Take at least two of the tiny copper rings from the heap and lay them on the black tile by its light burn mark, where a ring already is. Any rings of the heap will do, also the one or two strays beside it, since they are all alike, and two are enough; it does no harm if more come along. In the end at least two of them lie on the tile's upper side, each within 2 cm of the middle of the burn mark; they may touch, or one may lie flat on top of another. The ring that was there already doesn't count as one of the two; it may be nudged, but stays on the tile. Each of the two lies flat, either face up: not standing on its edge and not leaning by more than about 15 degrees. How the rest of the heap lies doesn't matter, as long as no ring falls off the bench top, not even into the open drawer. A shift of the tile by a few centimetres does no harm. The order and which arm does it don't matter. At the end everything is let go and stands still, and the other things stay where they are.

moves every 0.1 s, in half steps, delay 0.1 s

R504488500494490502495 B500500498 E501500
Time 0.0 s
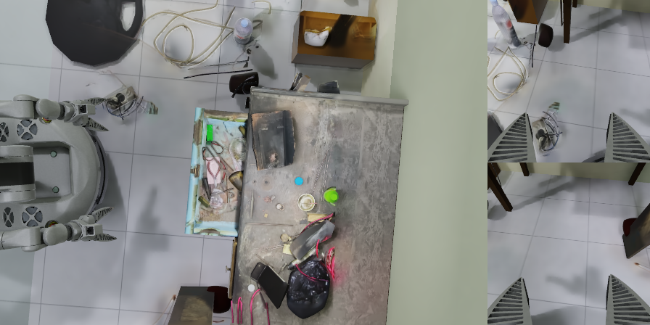C593 R388999182552585504507501400119e267943184 L380999295550586502507498400119e260943300 E500533

R510478501488480503495
R516466493482472505490
R521458489480468505494
R521454483480466505490
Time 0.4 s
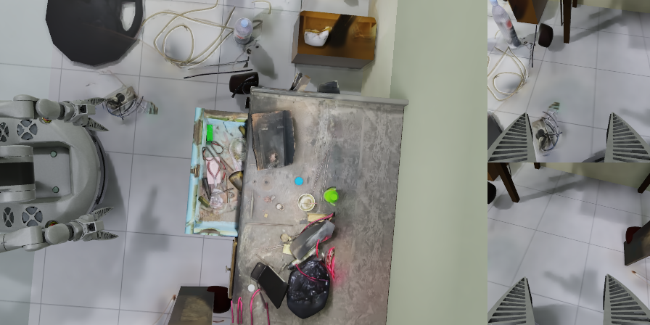C593 R389999183549587505522493403109e270944178 L380999295550586502507498400119e260943300 E500533

R521454479478466505494
R522454473478466505490
R522454473480466505494
R522454469480466505490
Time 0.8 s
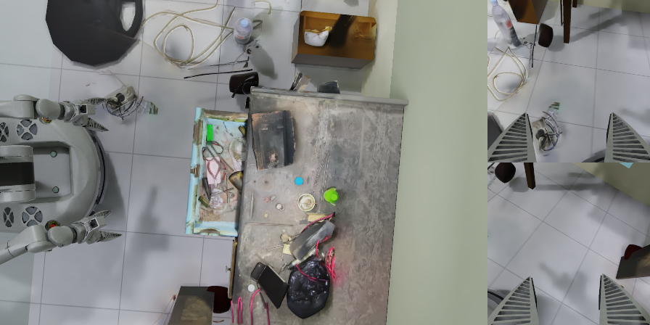C593 R392999182544590505546483413095e277943164 L380999295550586502507498400119e260943300 E500533

R522454467480466505494
R522452463480466505490
R522450463480464505494
R524450463480464503490
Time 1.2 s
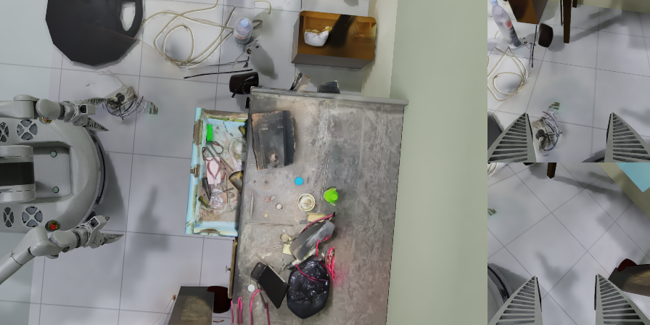C593 R393999179538593505568476430082e288937147 L380999295550586502507498400119e260943300 E500533

R524450461482466503493
R524450463484464503490
R526448463484464503494
R526448463484462501490
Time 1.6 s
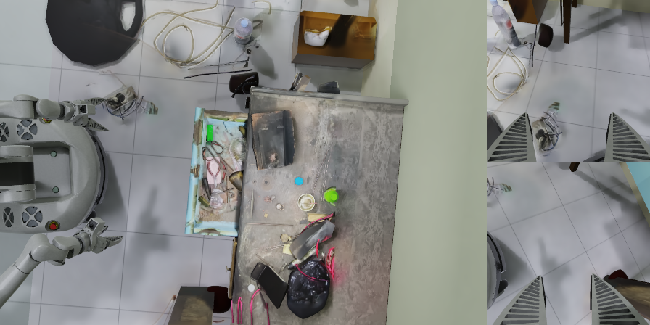C593 R393999174532595503584474453068e298927133 L380999295550586502507498400119e260943300 E500533

R528448466486462501494
R524450465488462503490
R522450465488462503494
R520454465488462503490e514454471
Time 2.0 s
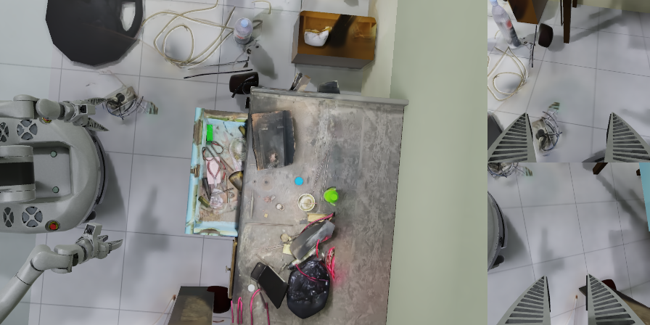C593 R395999168527596503595474481055e304915123 L380999295550586502507498400119e260943300 E500533

R516456467488462503494
R510462469488462505490
R510460467490462505493
R512460467490462505490
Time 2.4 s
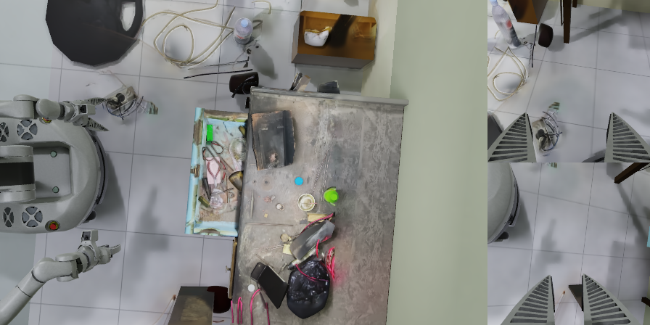C593 R397999162522598502597478509041e306907118 L380999295550586502507498400119e260943300 E500533

R508462464490462505494
R508462466492462506500
R506462464492462506500
R506464464492460506500
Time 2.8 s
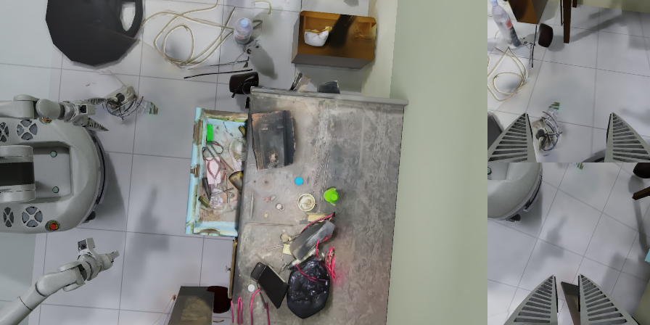C593 R397996156517599502592484536032e308900116 L380999295550586502507498400119e260943300 E500533

R506466464492460508500
R504466464494460508500
R506464468496460506500e520474497
R504464466496462506500
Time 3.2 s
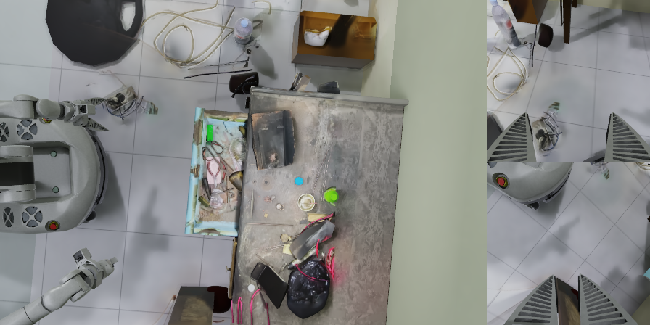C593 R397990149511599501578491561032e311896115 L380999295550586502507498400119e260943300 E500533

R512456467496462506500
R508462468496460506500
R504466472498460506500
R504466470498460508500
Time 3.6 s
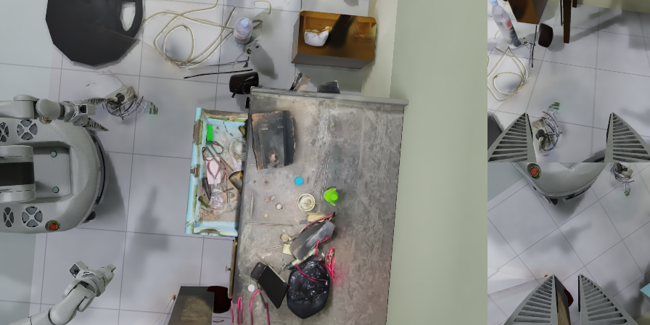C593 R398983142506600500559496581032e316893116 L380999295550586502507498400119e260943300 E500533

R506466470498460508500e541472514
R513460477500464504500
R519458481502470502500
R506480492500484502500
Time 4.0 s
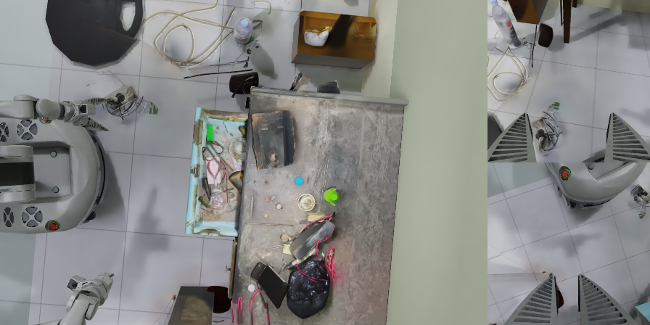C593 R397977136500600499536500593032e322889118 L380999295550586502507498400119e260943300 E500533

R506490500
hold
hold
B505500502
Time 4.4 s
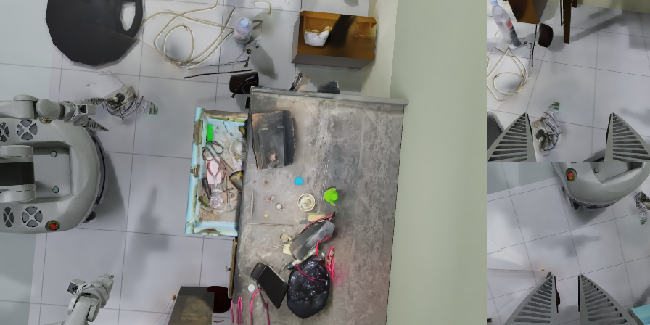C593 R398975135500600499532501595032e325888120 L380999295550586502507498400119e261943300 E500533

B510500504
B515499506
B519499506
B521499507
B521498508
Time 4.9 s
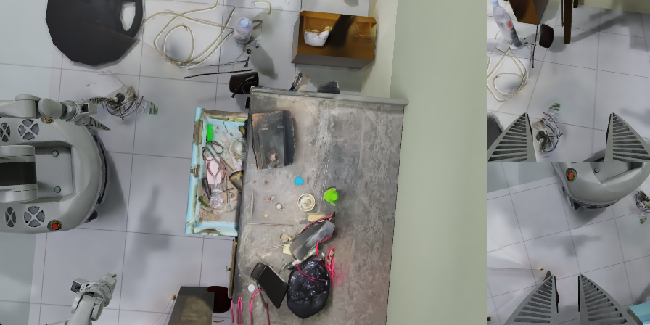C593 R402975137500600499531501595032e328888120 L382999296550586502508498400119e263943300 E500533

B521498508
B521498508
B522497507
B522497507
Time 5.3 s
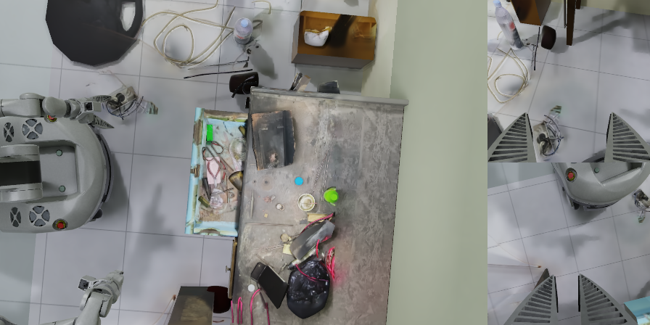C593 R408975139500600499529501596032e335888121 L386999298550586503510498400119e266943300 E500533

B522497507
B522497507
B522497508
B522496507
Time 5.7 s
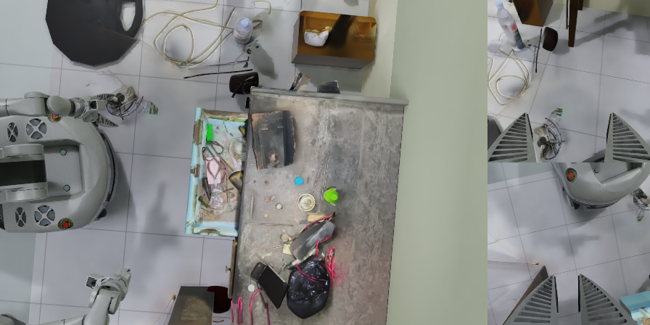C593 R414975141500600499528501596032e342888122 L390999300550586503511498401119e270943300 E500533

B521496507
B521496508
B521496508
B521497508
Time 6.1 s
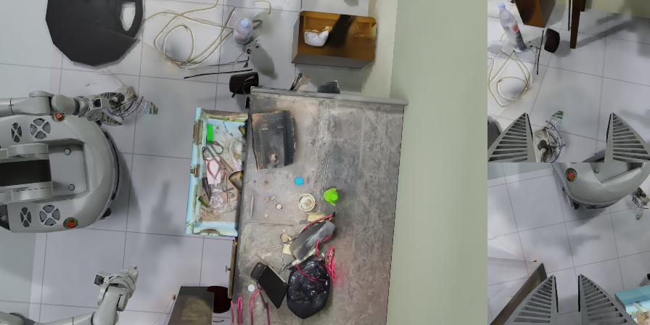C593 R421975143500600499527501596032e348888123 L394999302550586504513498401119e274943300 E500533

B522497507
B522497507
B522497507
B522497507
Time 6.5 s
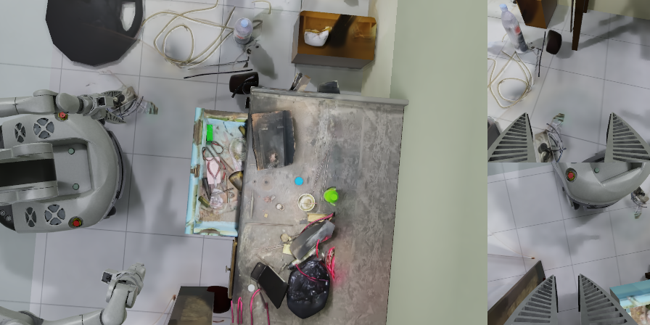C593 R427975145500600499525501597032e355888125 L398999304550586505514498401119e278943300 E500533

B522497508
B522497508
B521497508
B521497507
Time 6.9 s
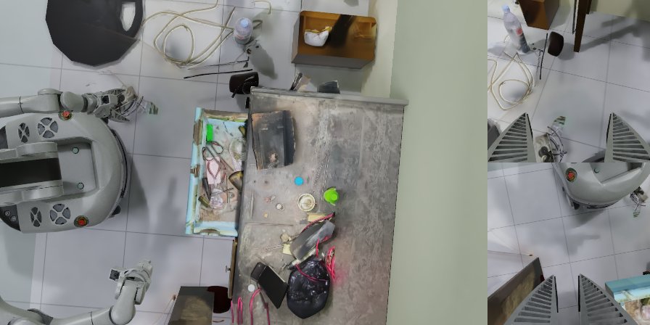C593 R434975148500600499524501597032e362888126 L402999305550586506516498401119e282943300 E500533

B521497507
B521497507
B522497507
B522497508
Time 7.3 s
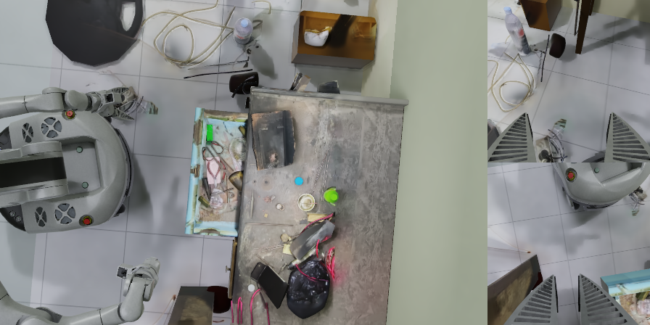C593 R440975150500600499522501598032e368888127 L405999307550586507517498402119e286943300 E500533

B522497508
B522497508
B522497507
B522498507
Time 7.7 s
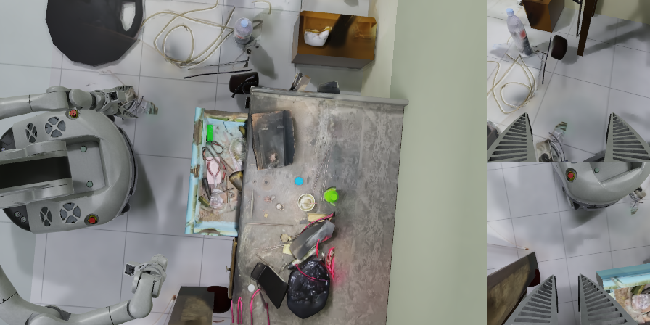C593 R446975152500600499521501598032e375888128 L409999309550586507519498402119e290943300 E500533

B522498507
B521498507
B521498508
B521498508
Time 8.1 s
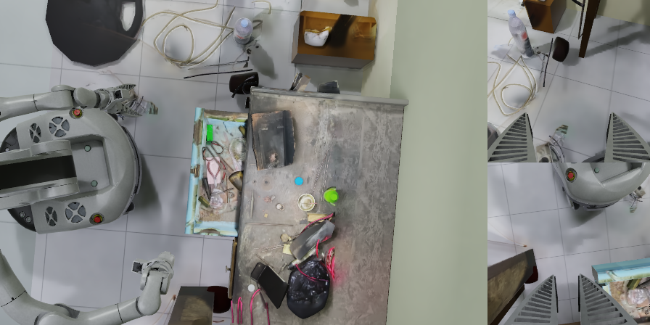C593 R452975155500600499519501598032e381888130 L413999311550586508520498402119e294943300 E500533

B522499508
B522499507
B522499507
B522500507
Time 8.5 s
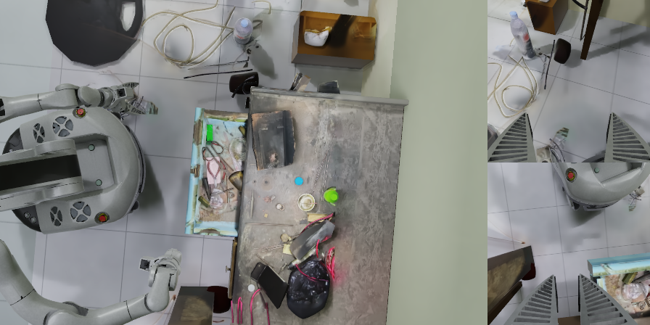C593 R458975157500600499518501598032e388888131 L417999313550586509522498402119e298943300 E500533

B522500507
B522500508
B522500508
B522500508
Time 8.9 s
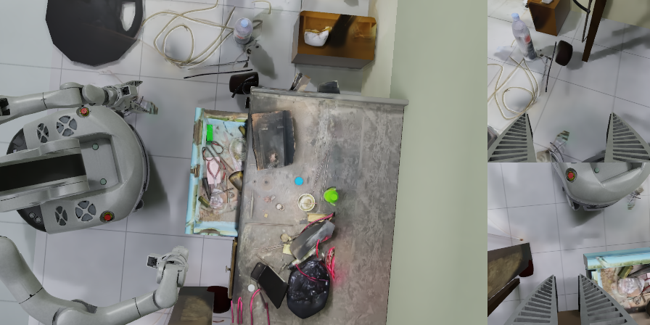C593 R464975160500600499516501599032e394888133 L421999315549586510523498403119e302943300 E500533

B522500507
B522500507
B522500507
B522501507
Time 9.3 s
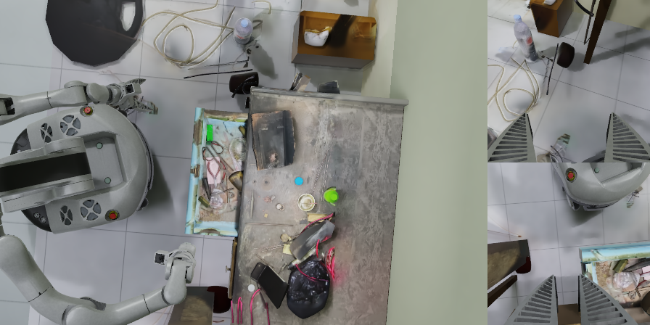C593 R471975163500600499515501599032e401888134 L424999317549586510525498403119e306943300 E500533

B522501508
B522501508
B522500508
B522500507
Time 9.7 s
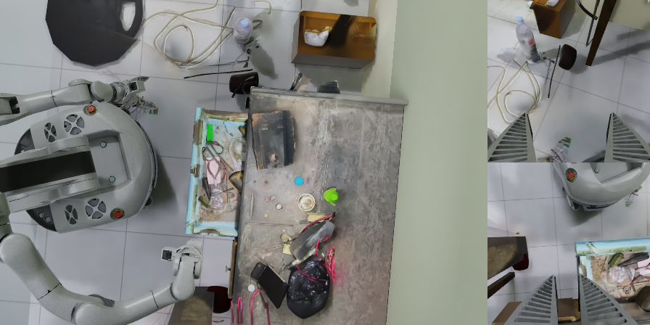C593 R477975166500600499513501599032e407888136 L428999319549586511526498404119e310943301 E500533

B522500507
B522500507
B522500508
B522500508
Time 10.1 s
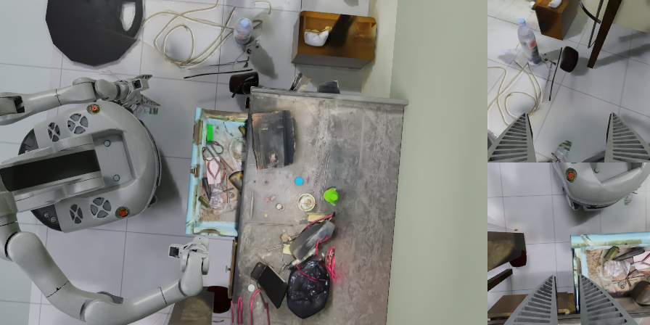C593 R482975169500600499512501599032e414888138 L432999321549586512528498404119e314943301 E500533

B522500508
B522500507
B522500507
B522501507
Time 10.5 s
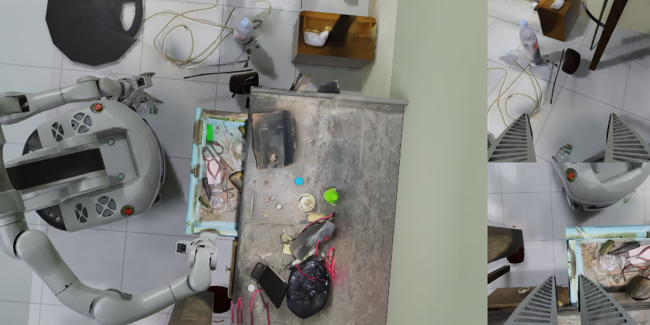C593 R488975172500600499510501599033e420888140 L435999324549586513529498404119e318943302 E500533

B522501507
B522501507
B522500508
B522500508
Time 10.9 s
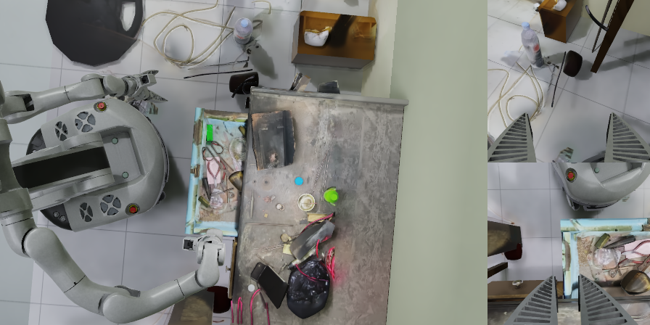C593 R494975175500600499509501600033e427888143 L439999326549586513530498405119e322943303 E500533

B522500508
B523500507
B523500507
B523500507
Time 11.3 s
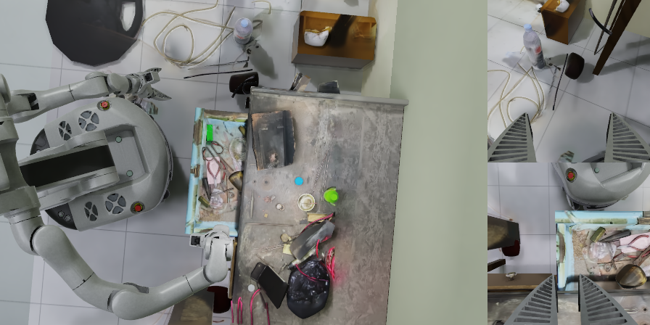C593 R500975179500600499507501600033e433888145 L442999329548586514532498405119e325943303 E500533

B522500508
B522500508
B522500508
B522500507
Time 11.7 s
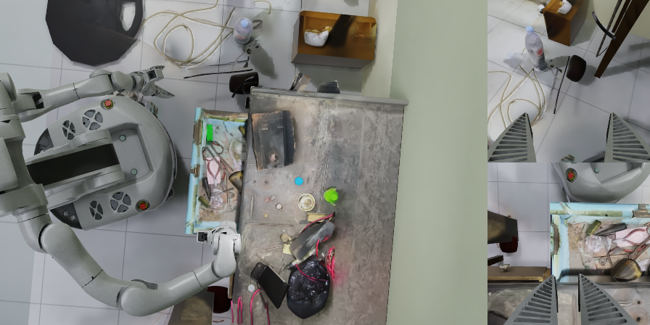C593 R506975182500600499505501600033e439888147 L446999331548586515533498406119e329943304 E500533

B522500507
B522500507
B522500507
B522500508
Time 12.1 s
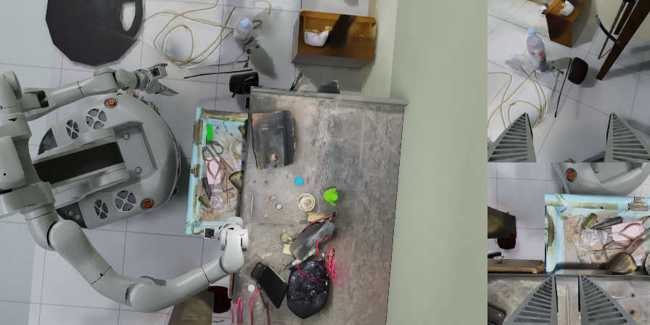C593 R512975186500600499504501600033e446888150 L449999334548586516535498406119e333943305 E500533

B522500508
B522500508
B522500507
B523500507
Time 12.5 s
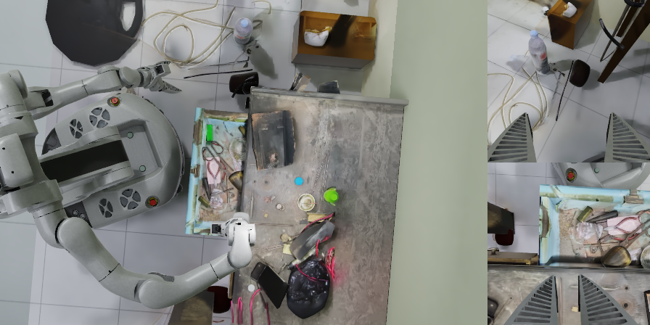C593 R517975189500600499502501600033e452888153 L453999337548586516536498407119e337943306 E500533

B523500507
B523500507
B522500507
B522500508
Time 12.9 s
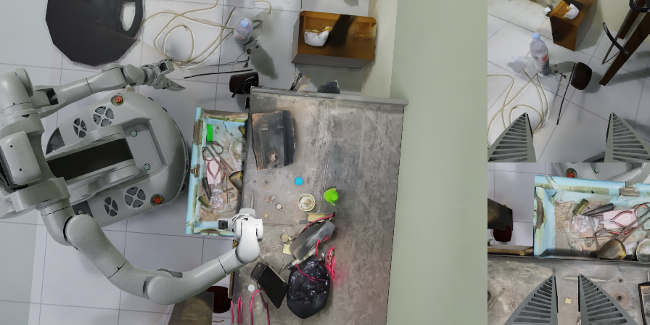C593 R523975193500600499501501600033e458888155 L456999339547586517538498407119e341943306 E500533

B522500508
B522500508
B522500507
B522500507
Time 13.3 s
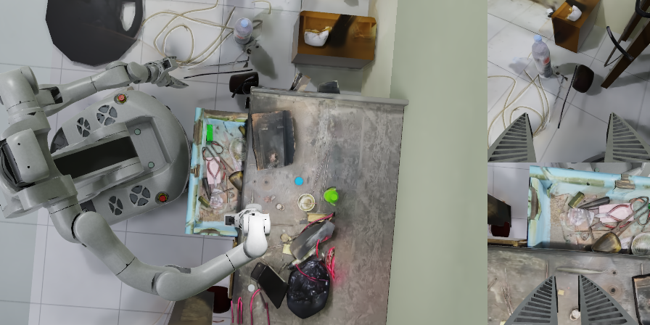C593 R528975197500600499499501600033e464888158 L459999342547586518539498408119e345943307 E500533

B522500507
B522500507
B523500507
B523500508
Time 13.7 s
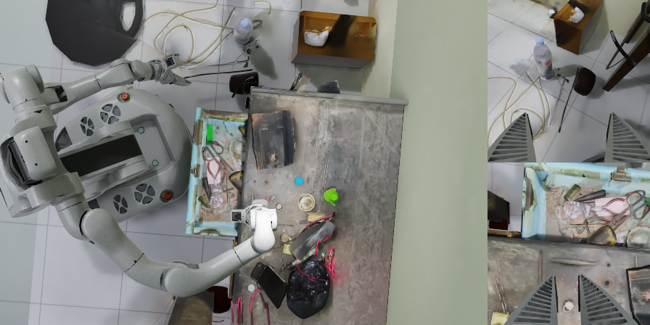C593 R534975200500600499498501600033e470888161 L463999345547586518541498409119e349943309 E500533

B523500508
B523500508
B522500507
B522500507
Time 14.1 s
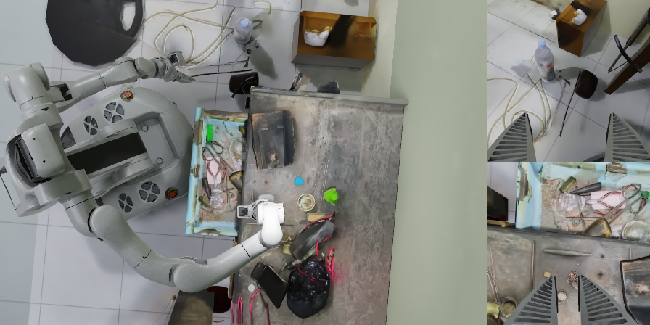C593 R539975205500600499496501600033e476888164 L466999348547586519542498409119e353943310 E500533

B522500507
B522500508
B517501506
B512501503
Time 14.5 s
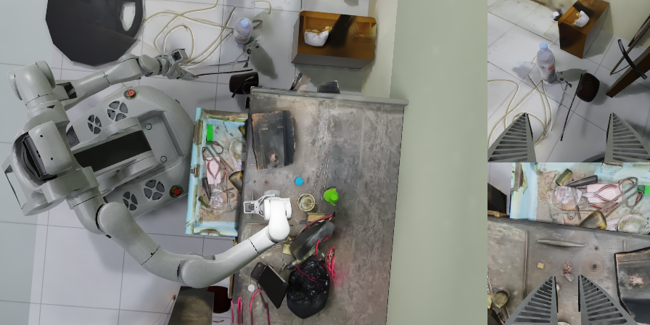C593 R545975208500600499495501600033e482888167 L469999350546586520543498410119e356943311 E500533

B508501501
hold
hold
hold
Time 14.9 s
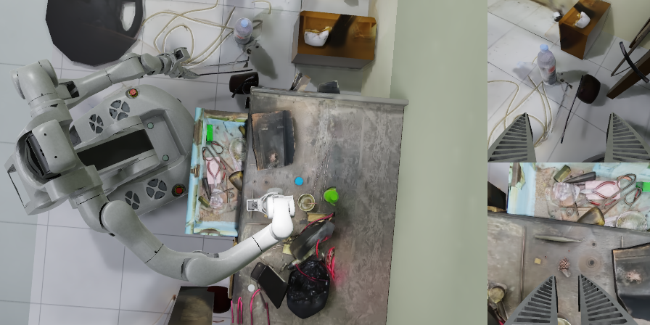C593 R547975210500600499494501600033e484888168 L471999351546586520544498410119e358943311 E500533

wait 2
R498502504e500500500
R496508509e502498501
R492516516502498501500e504494502
R493518521504498502500e506490505
R494520526e508486506
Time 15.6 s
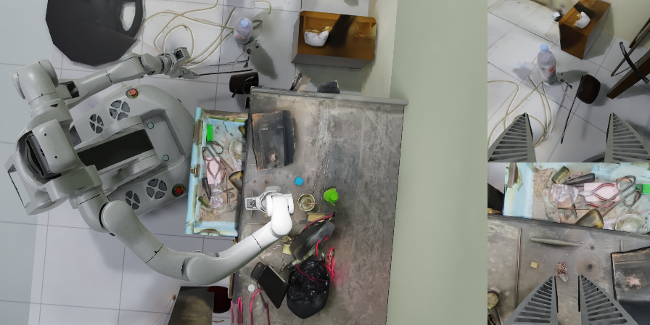C593 R545978212499600500494500600033e484887168 L471999351546586520544498410119e358943311 E500533

R494524526502500501500e510482507
R497524525e512478508
R501522521503500499500e512474508
R502522514e511470505
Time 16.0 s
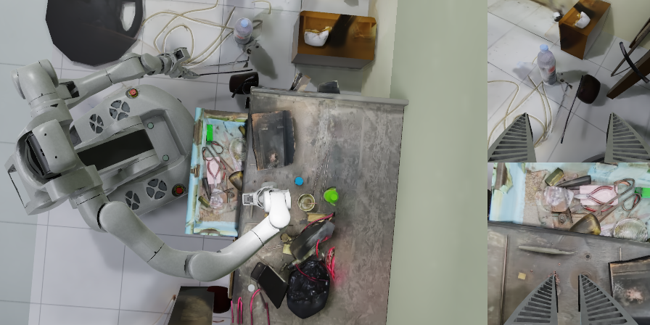C593 R541986215496600501493499600033e485884168 L471999351546586520544498410119e358943311 E500533

R508520506e509468504
R511518501e508468502
R512516493500500496500e506468501
R516512485499500493500e504468497
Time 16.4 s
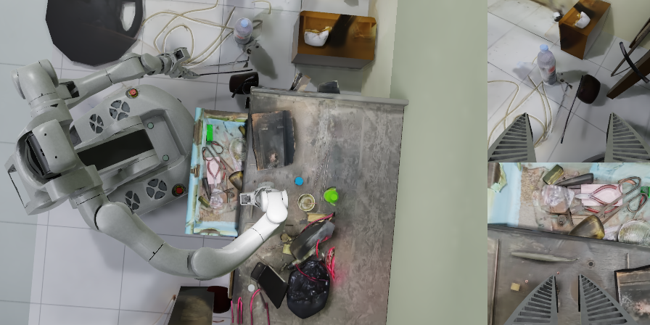C593 R539993214496600501493499600033e487879168 L471999352546586520544498410119e358943311 E500533

R517508482499500493500e501468494
R516504481501500494500e501470494
R515502483e500474496
R515498487500500496500e500482496
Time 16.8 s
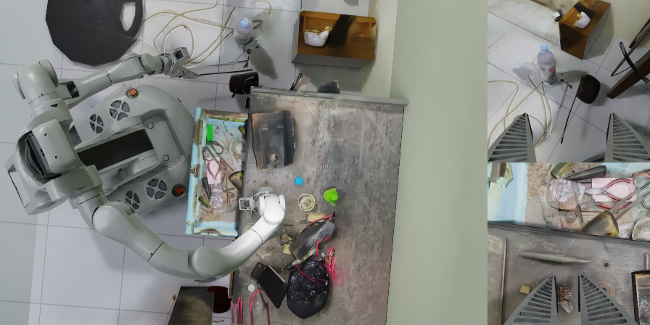C593 R540996209498600500494500600033e487873167 L471999352546586520544498410119e358943311 E500533

R512498493e501488498
R508500497e499494497
R505498503
R504498502
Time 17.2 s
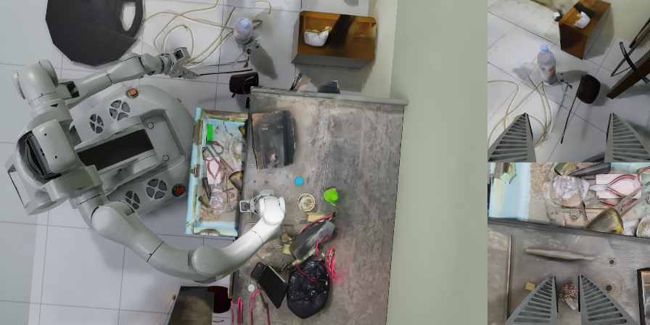C593 R541996207499600499494501600033e487871167 L471999352546586520544498410119e358943311 E500533

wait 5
R502502501
R502504501
R501506503
R501506503
R499506502
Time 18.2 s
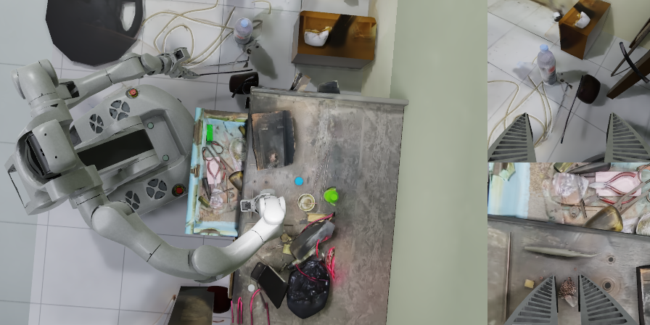C593 R542996208500600499494501600033e487871167 L471999352546586520544498410119e358943311 E500533

R497506501
R496506500
R496506500
R496506500
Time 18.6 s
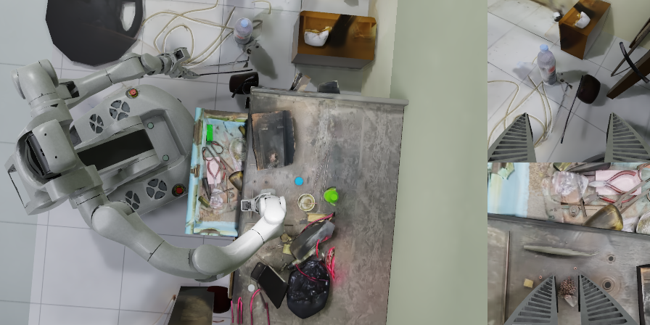C593 R543997208500600499494501600033e487871168 L471999352546586520544498410119e358943311 E500533

R497504501
R497504501
R497504501
R498504499
hold
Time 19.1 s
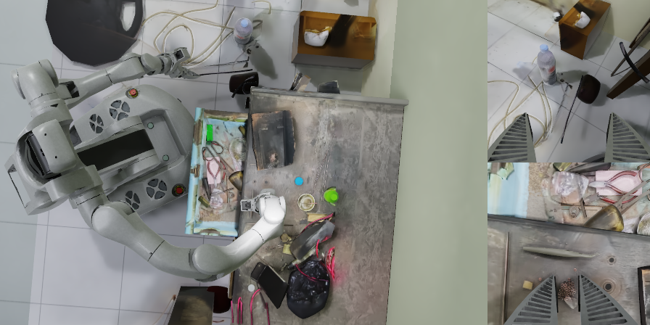C593 R542997208500600500494500600033e487872168 L471999352546586520544498410119e358943311 E500533

R500502500
hold
R500502500
hold
R500502500
R502504501
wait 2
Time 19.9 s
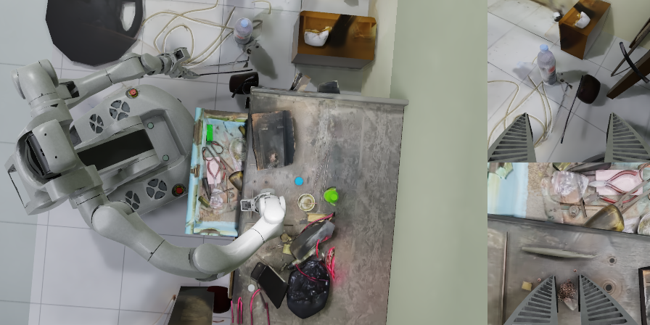C593 R542998208500600500494500600033e488872168 L471999352546586520544498410119e358943311 E500533

R498502499
hold
R498502499
R500504500
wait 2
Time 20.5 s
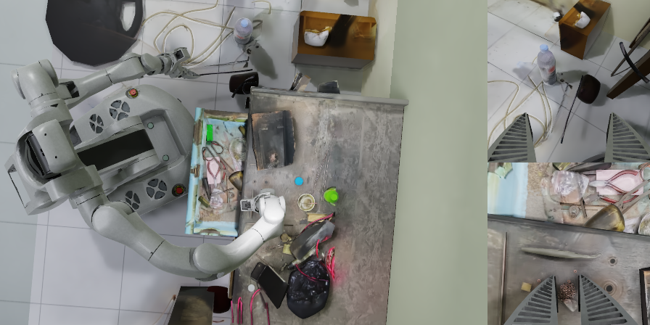C593 R542999208500600500494500600033e488872168 L471999352546586520544498410119e358943311 E500533

hold
R500502500
hold
R500502500
hold
R500504500
R500500500
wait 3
R500500500500500500495
R500502500500500500495
R500502500500500500495
R500502500500500500495
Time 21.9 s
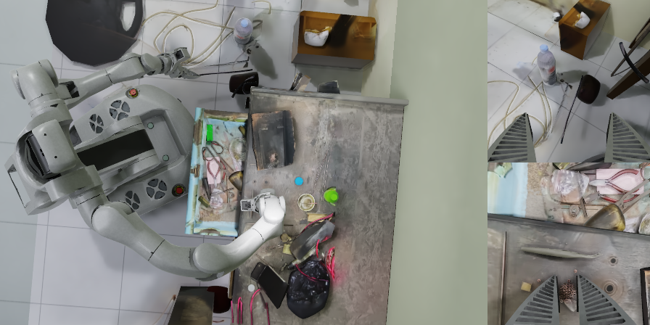C593 R542999208500600500494500600027e488872168 L471999351546586520544498410119e358943311 E500533

R500502500500500500495
R498502499500500500495
R498502499500500500495
R500502500500500500495
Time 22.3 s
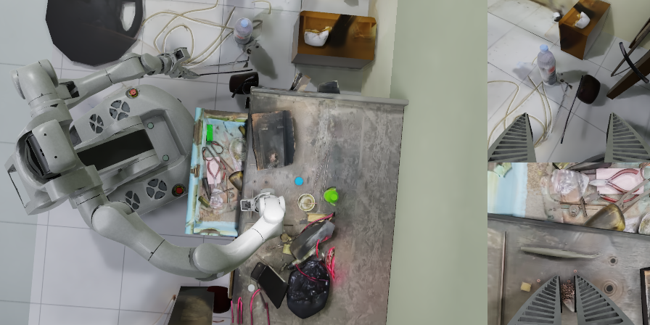C593 R542999208500600500494500600019e487872168 L471999351546586520544498410119e358943311 E500533

R500502500500500500495
R500502500500500500495
R500502500500500500495
R498502499500500500495
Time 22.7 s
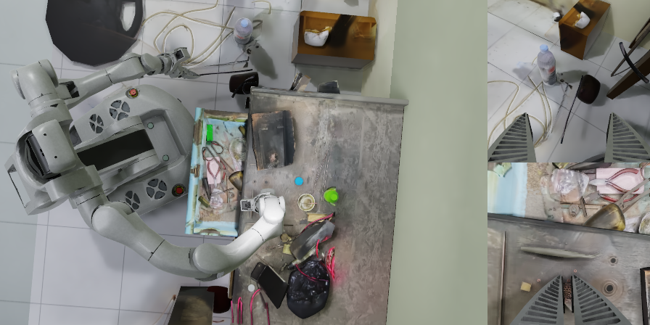C593 R542999208500600500494500600011e487872168 L471999351546586520544498410119e358943311 E500533

R498502499500500500495
R501502498499500502495
R500502500499500502495
R497502501500500500495
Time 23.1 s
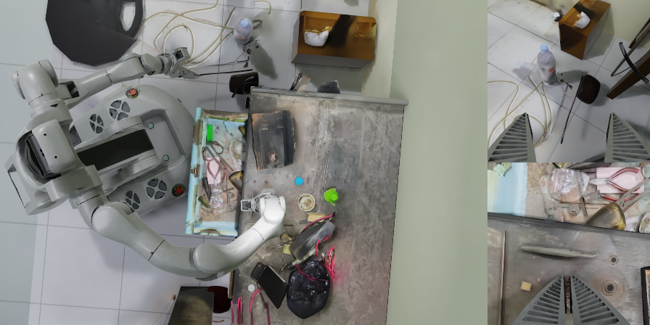C593 R543999208500600500494500600007e488872168 L471999351546586520544498410119e358943311 E500533

R496502500500500500509
R496500500
R496500500
R496502500
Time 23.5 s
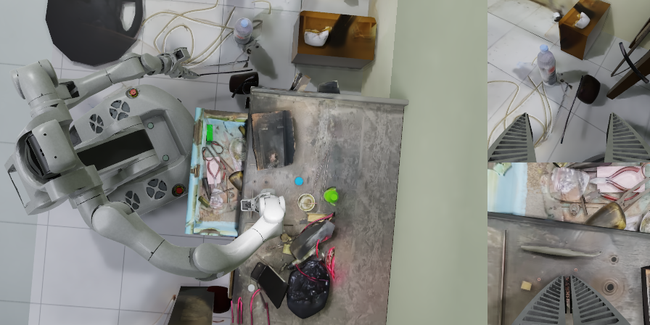C593 R543999208501600499494501600007e487872168 L471999352546586520544498410119e358943311 E500533

R496502500
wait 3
R497496501
R497490501
R497468501
R497450501
R499436502
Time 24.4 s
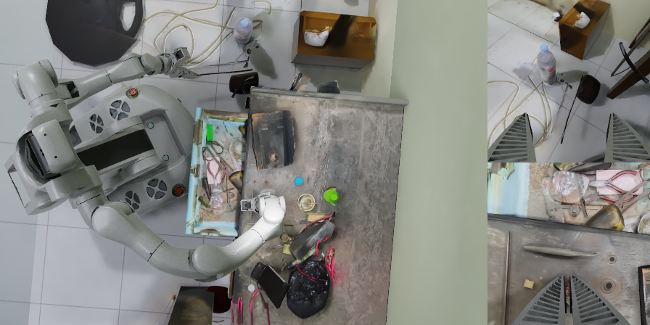C593 R542996208500600499494501600007e487871167 L471999351546586520544498410119e358943311 E500533

R499430502
R501454503
R501482503
R497496501
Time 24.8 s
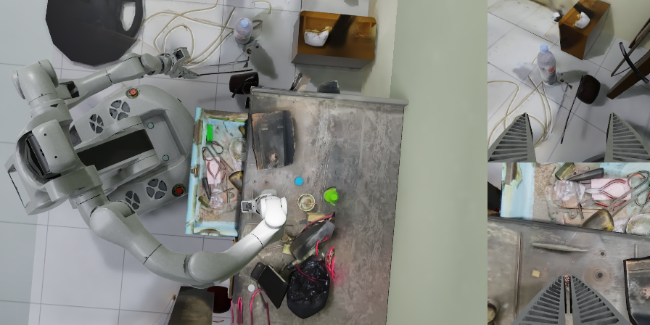C593 R543986208501600499494501600007e486867165 L471999351546586520544498410119e358943311 E500533

hold
hold
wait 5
R506502507e507502510
R519506526498500499500e521502532
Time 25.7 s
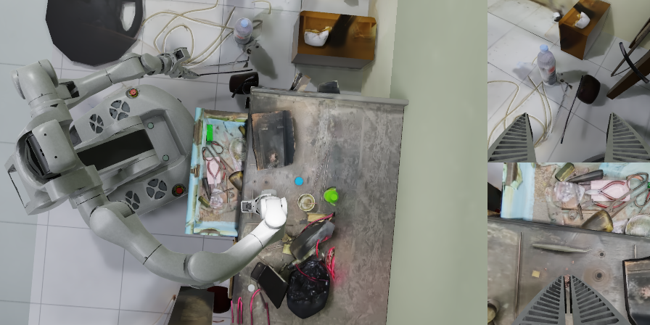C593 R543985208500600499494501600007e486867166 L471999351546586520544498410119e358943311 E500533

R532512559496500500500e538508560
R543518593e547516588
R535528618e545524603
R523534636e536530607
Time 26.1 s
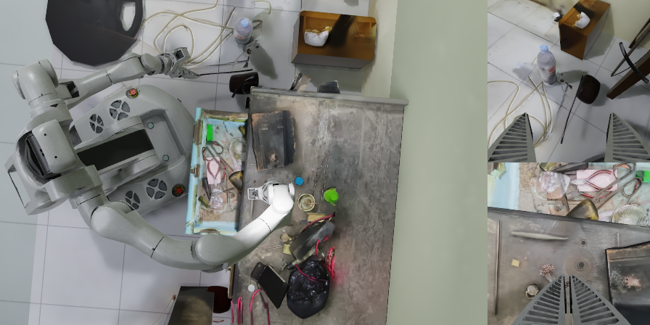C593 R549987221500600498495502600007e493869177 L471999351546586520544498410119e358943311 E500533

R506538639501498498500e525534602
R494536621503498499500e515532582
R491526580e506524554
R495514535e503514526
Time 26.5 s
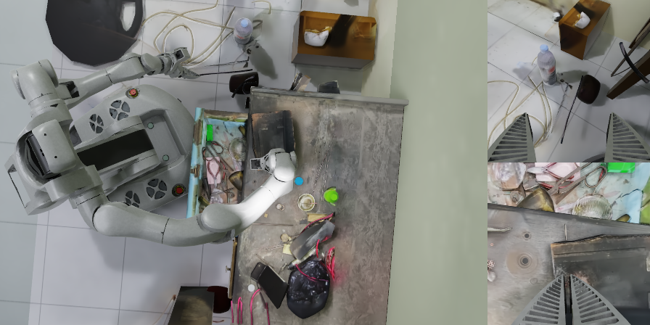C593 R550992246500600499494501600006e498874195 L471999352546586520544498410119e358943311 E500533

R499506511
R500504504
R500504504
R500504504
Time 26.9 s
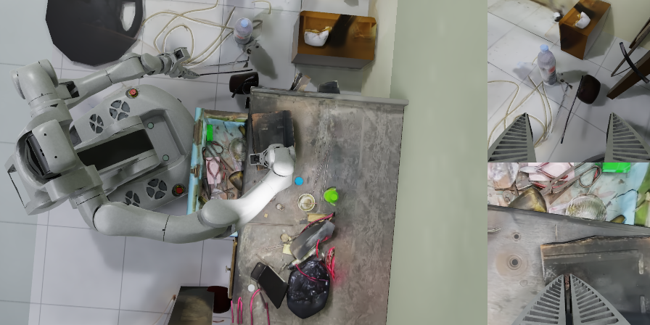C593 R550993248500600499493501600006e498875197 L471999352546586520544498410119e358943311 E500533

R500504504
R501502503
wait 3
R501504503
R500504504
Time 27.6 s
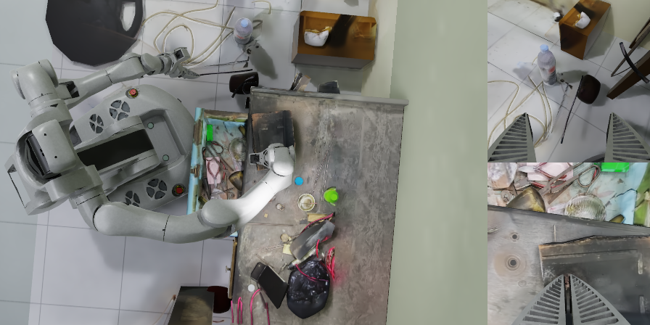C593 R550993249501600499494501600006e498875198 L471999352546586520544498410119e358943311 E500533

R500504504
R502504505
R502504505
R499504506
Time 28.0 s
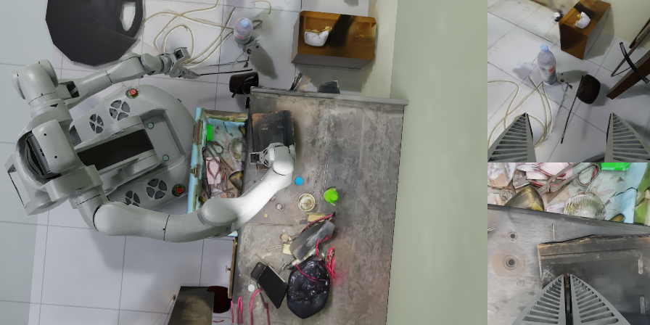C593 R550994249501600499494501600006e498876198 L471999352546586520544498410119e358943311 E500533

R497502505
R498502504
R498504504
R496504503
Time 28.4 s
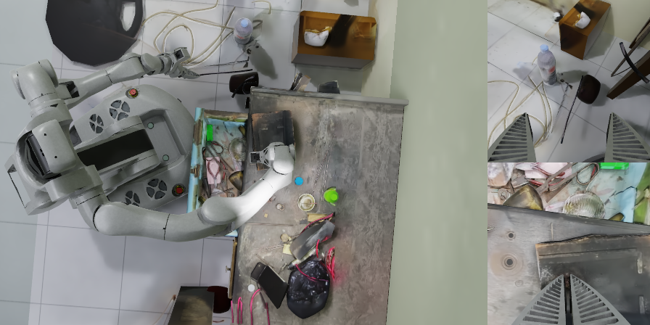C593 R550994250501600499494501600006e498876199 L471999352546586520544498410119e358943311 E500533

R500500500
hold
hold
R495502502
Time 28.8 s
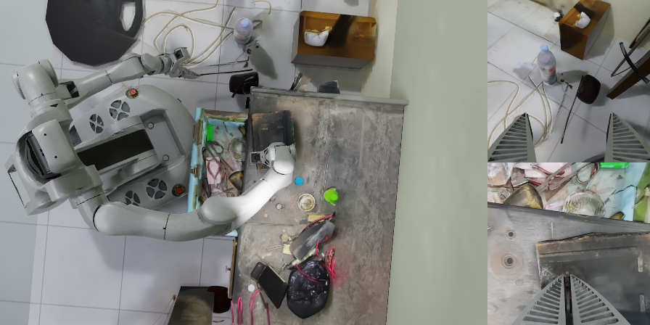C593 R551994249501600499494501600006e498876199 L471999352546586520544498410119e358943311 E500533

R496502503500500500514
R497502501500500500509
hold
R504500497
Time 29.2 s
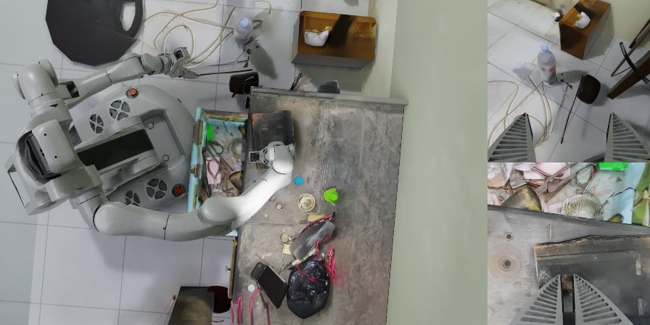C593 R550995250501600499494501600015e498876199 L471999352546586520544498410119e358943311 E500533

R504500497
hold
R504494497
R503488499
R502466501500500500516
R502448501500500500516
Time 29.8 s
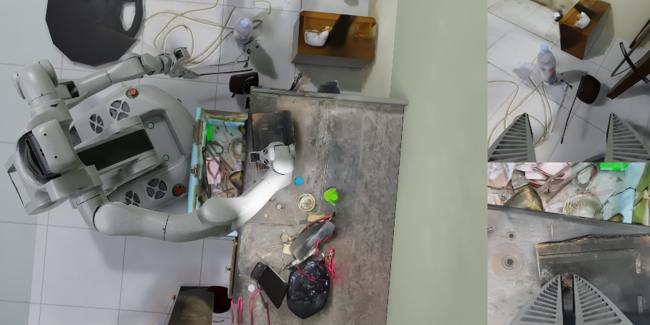C593 R550993250501600499494501600018e498875198 L471999352546586520544498410119e358943311 E500533

R502422501500500500509
R499406502
R501438503
R503476504
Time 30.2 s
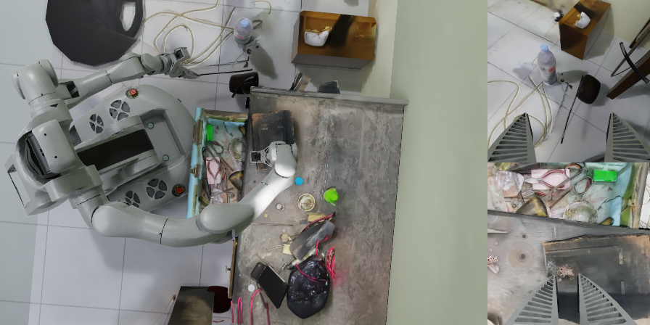C593 R550979250501600499495501600030e498868195 L471999352546586520544498410119e358943311 E500533

R497498501
hold
R497500501
R497500501
R497500501
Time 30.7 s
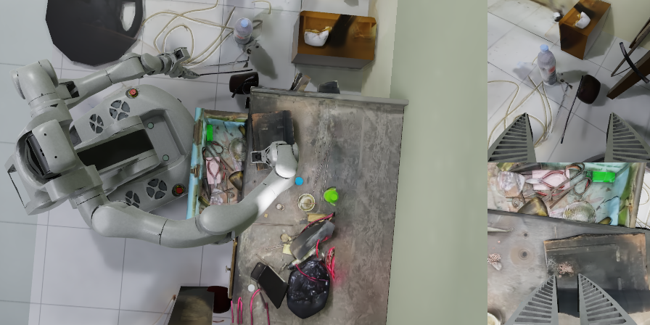C593 R551977250501600499494501600030e498867195 L471999352546586520544498410119e358943311 E500533

hold
hold
hold
hold
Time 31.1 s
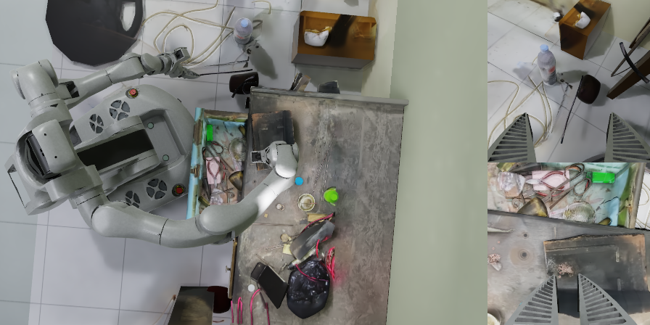C593 R550977250501600499494501600030e498867195 L471999352546586520544498410119e358943311 E500533

hold
hold
hold
hold
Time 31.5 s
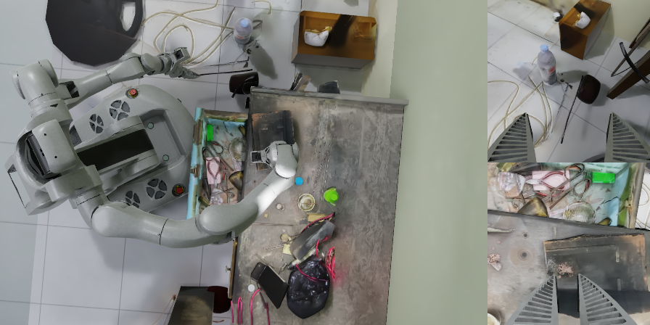C593 R550977250501600499494501600030e498867195 L471999352546586520544498410119e358943311 E500533

hold
hold
hold
hold
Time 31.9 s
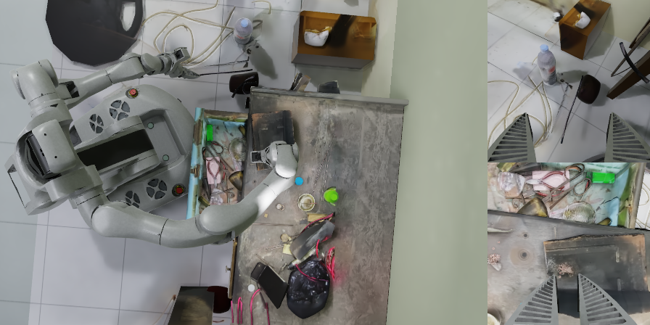C593 R550977250501600499494501600030e498867195 L471999352546586520544498410119e358943311 E500533

done
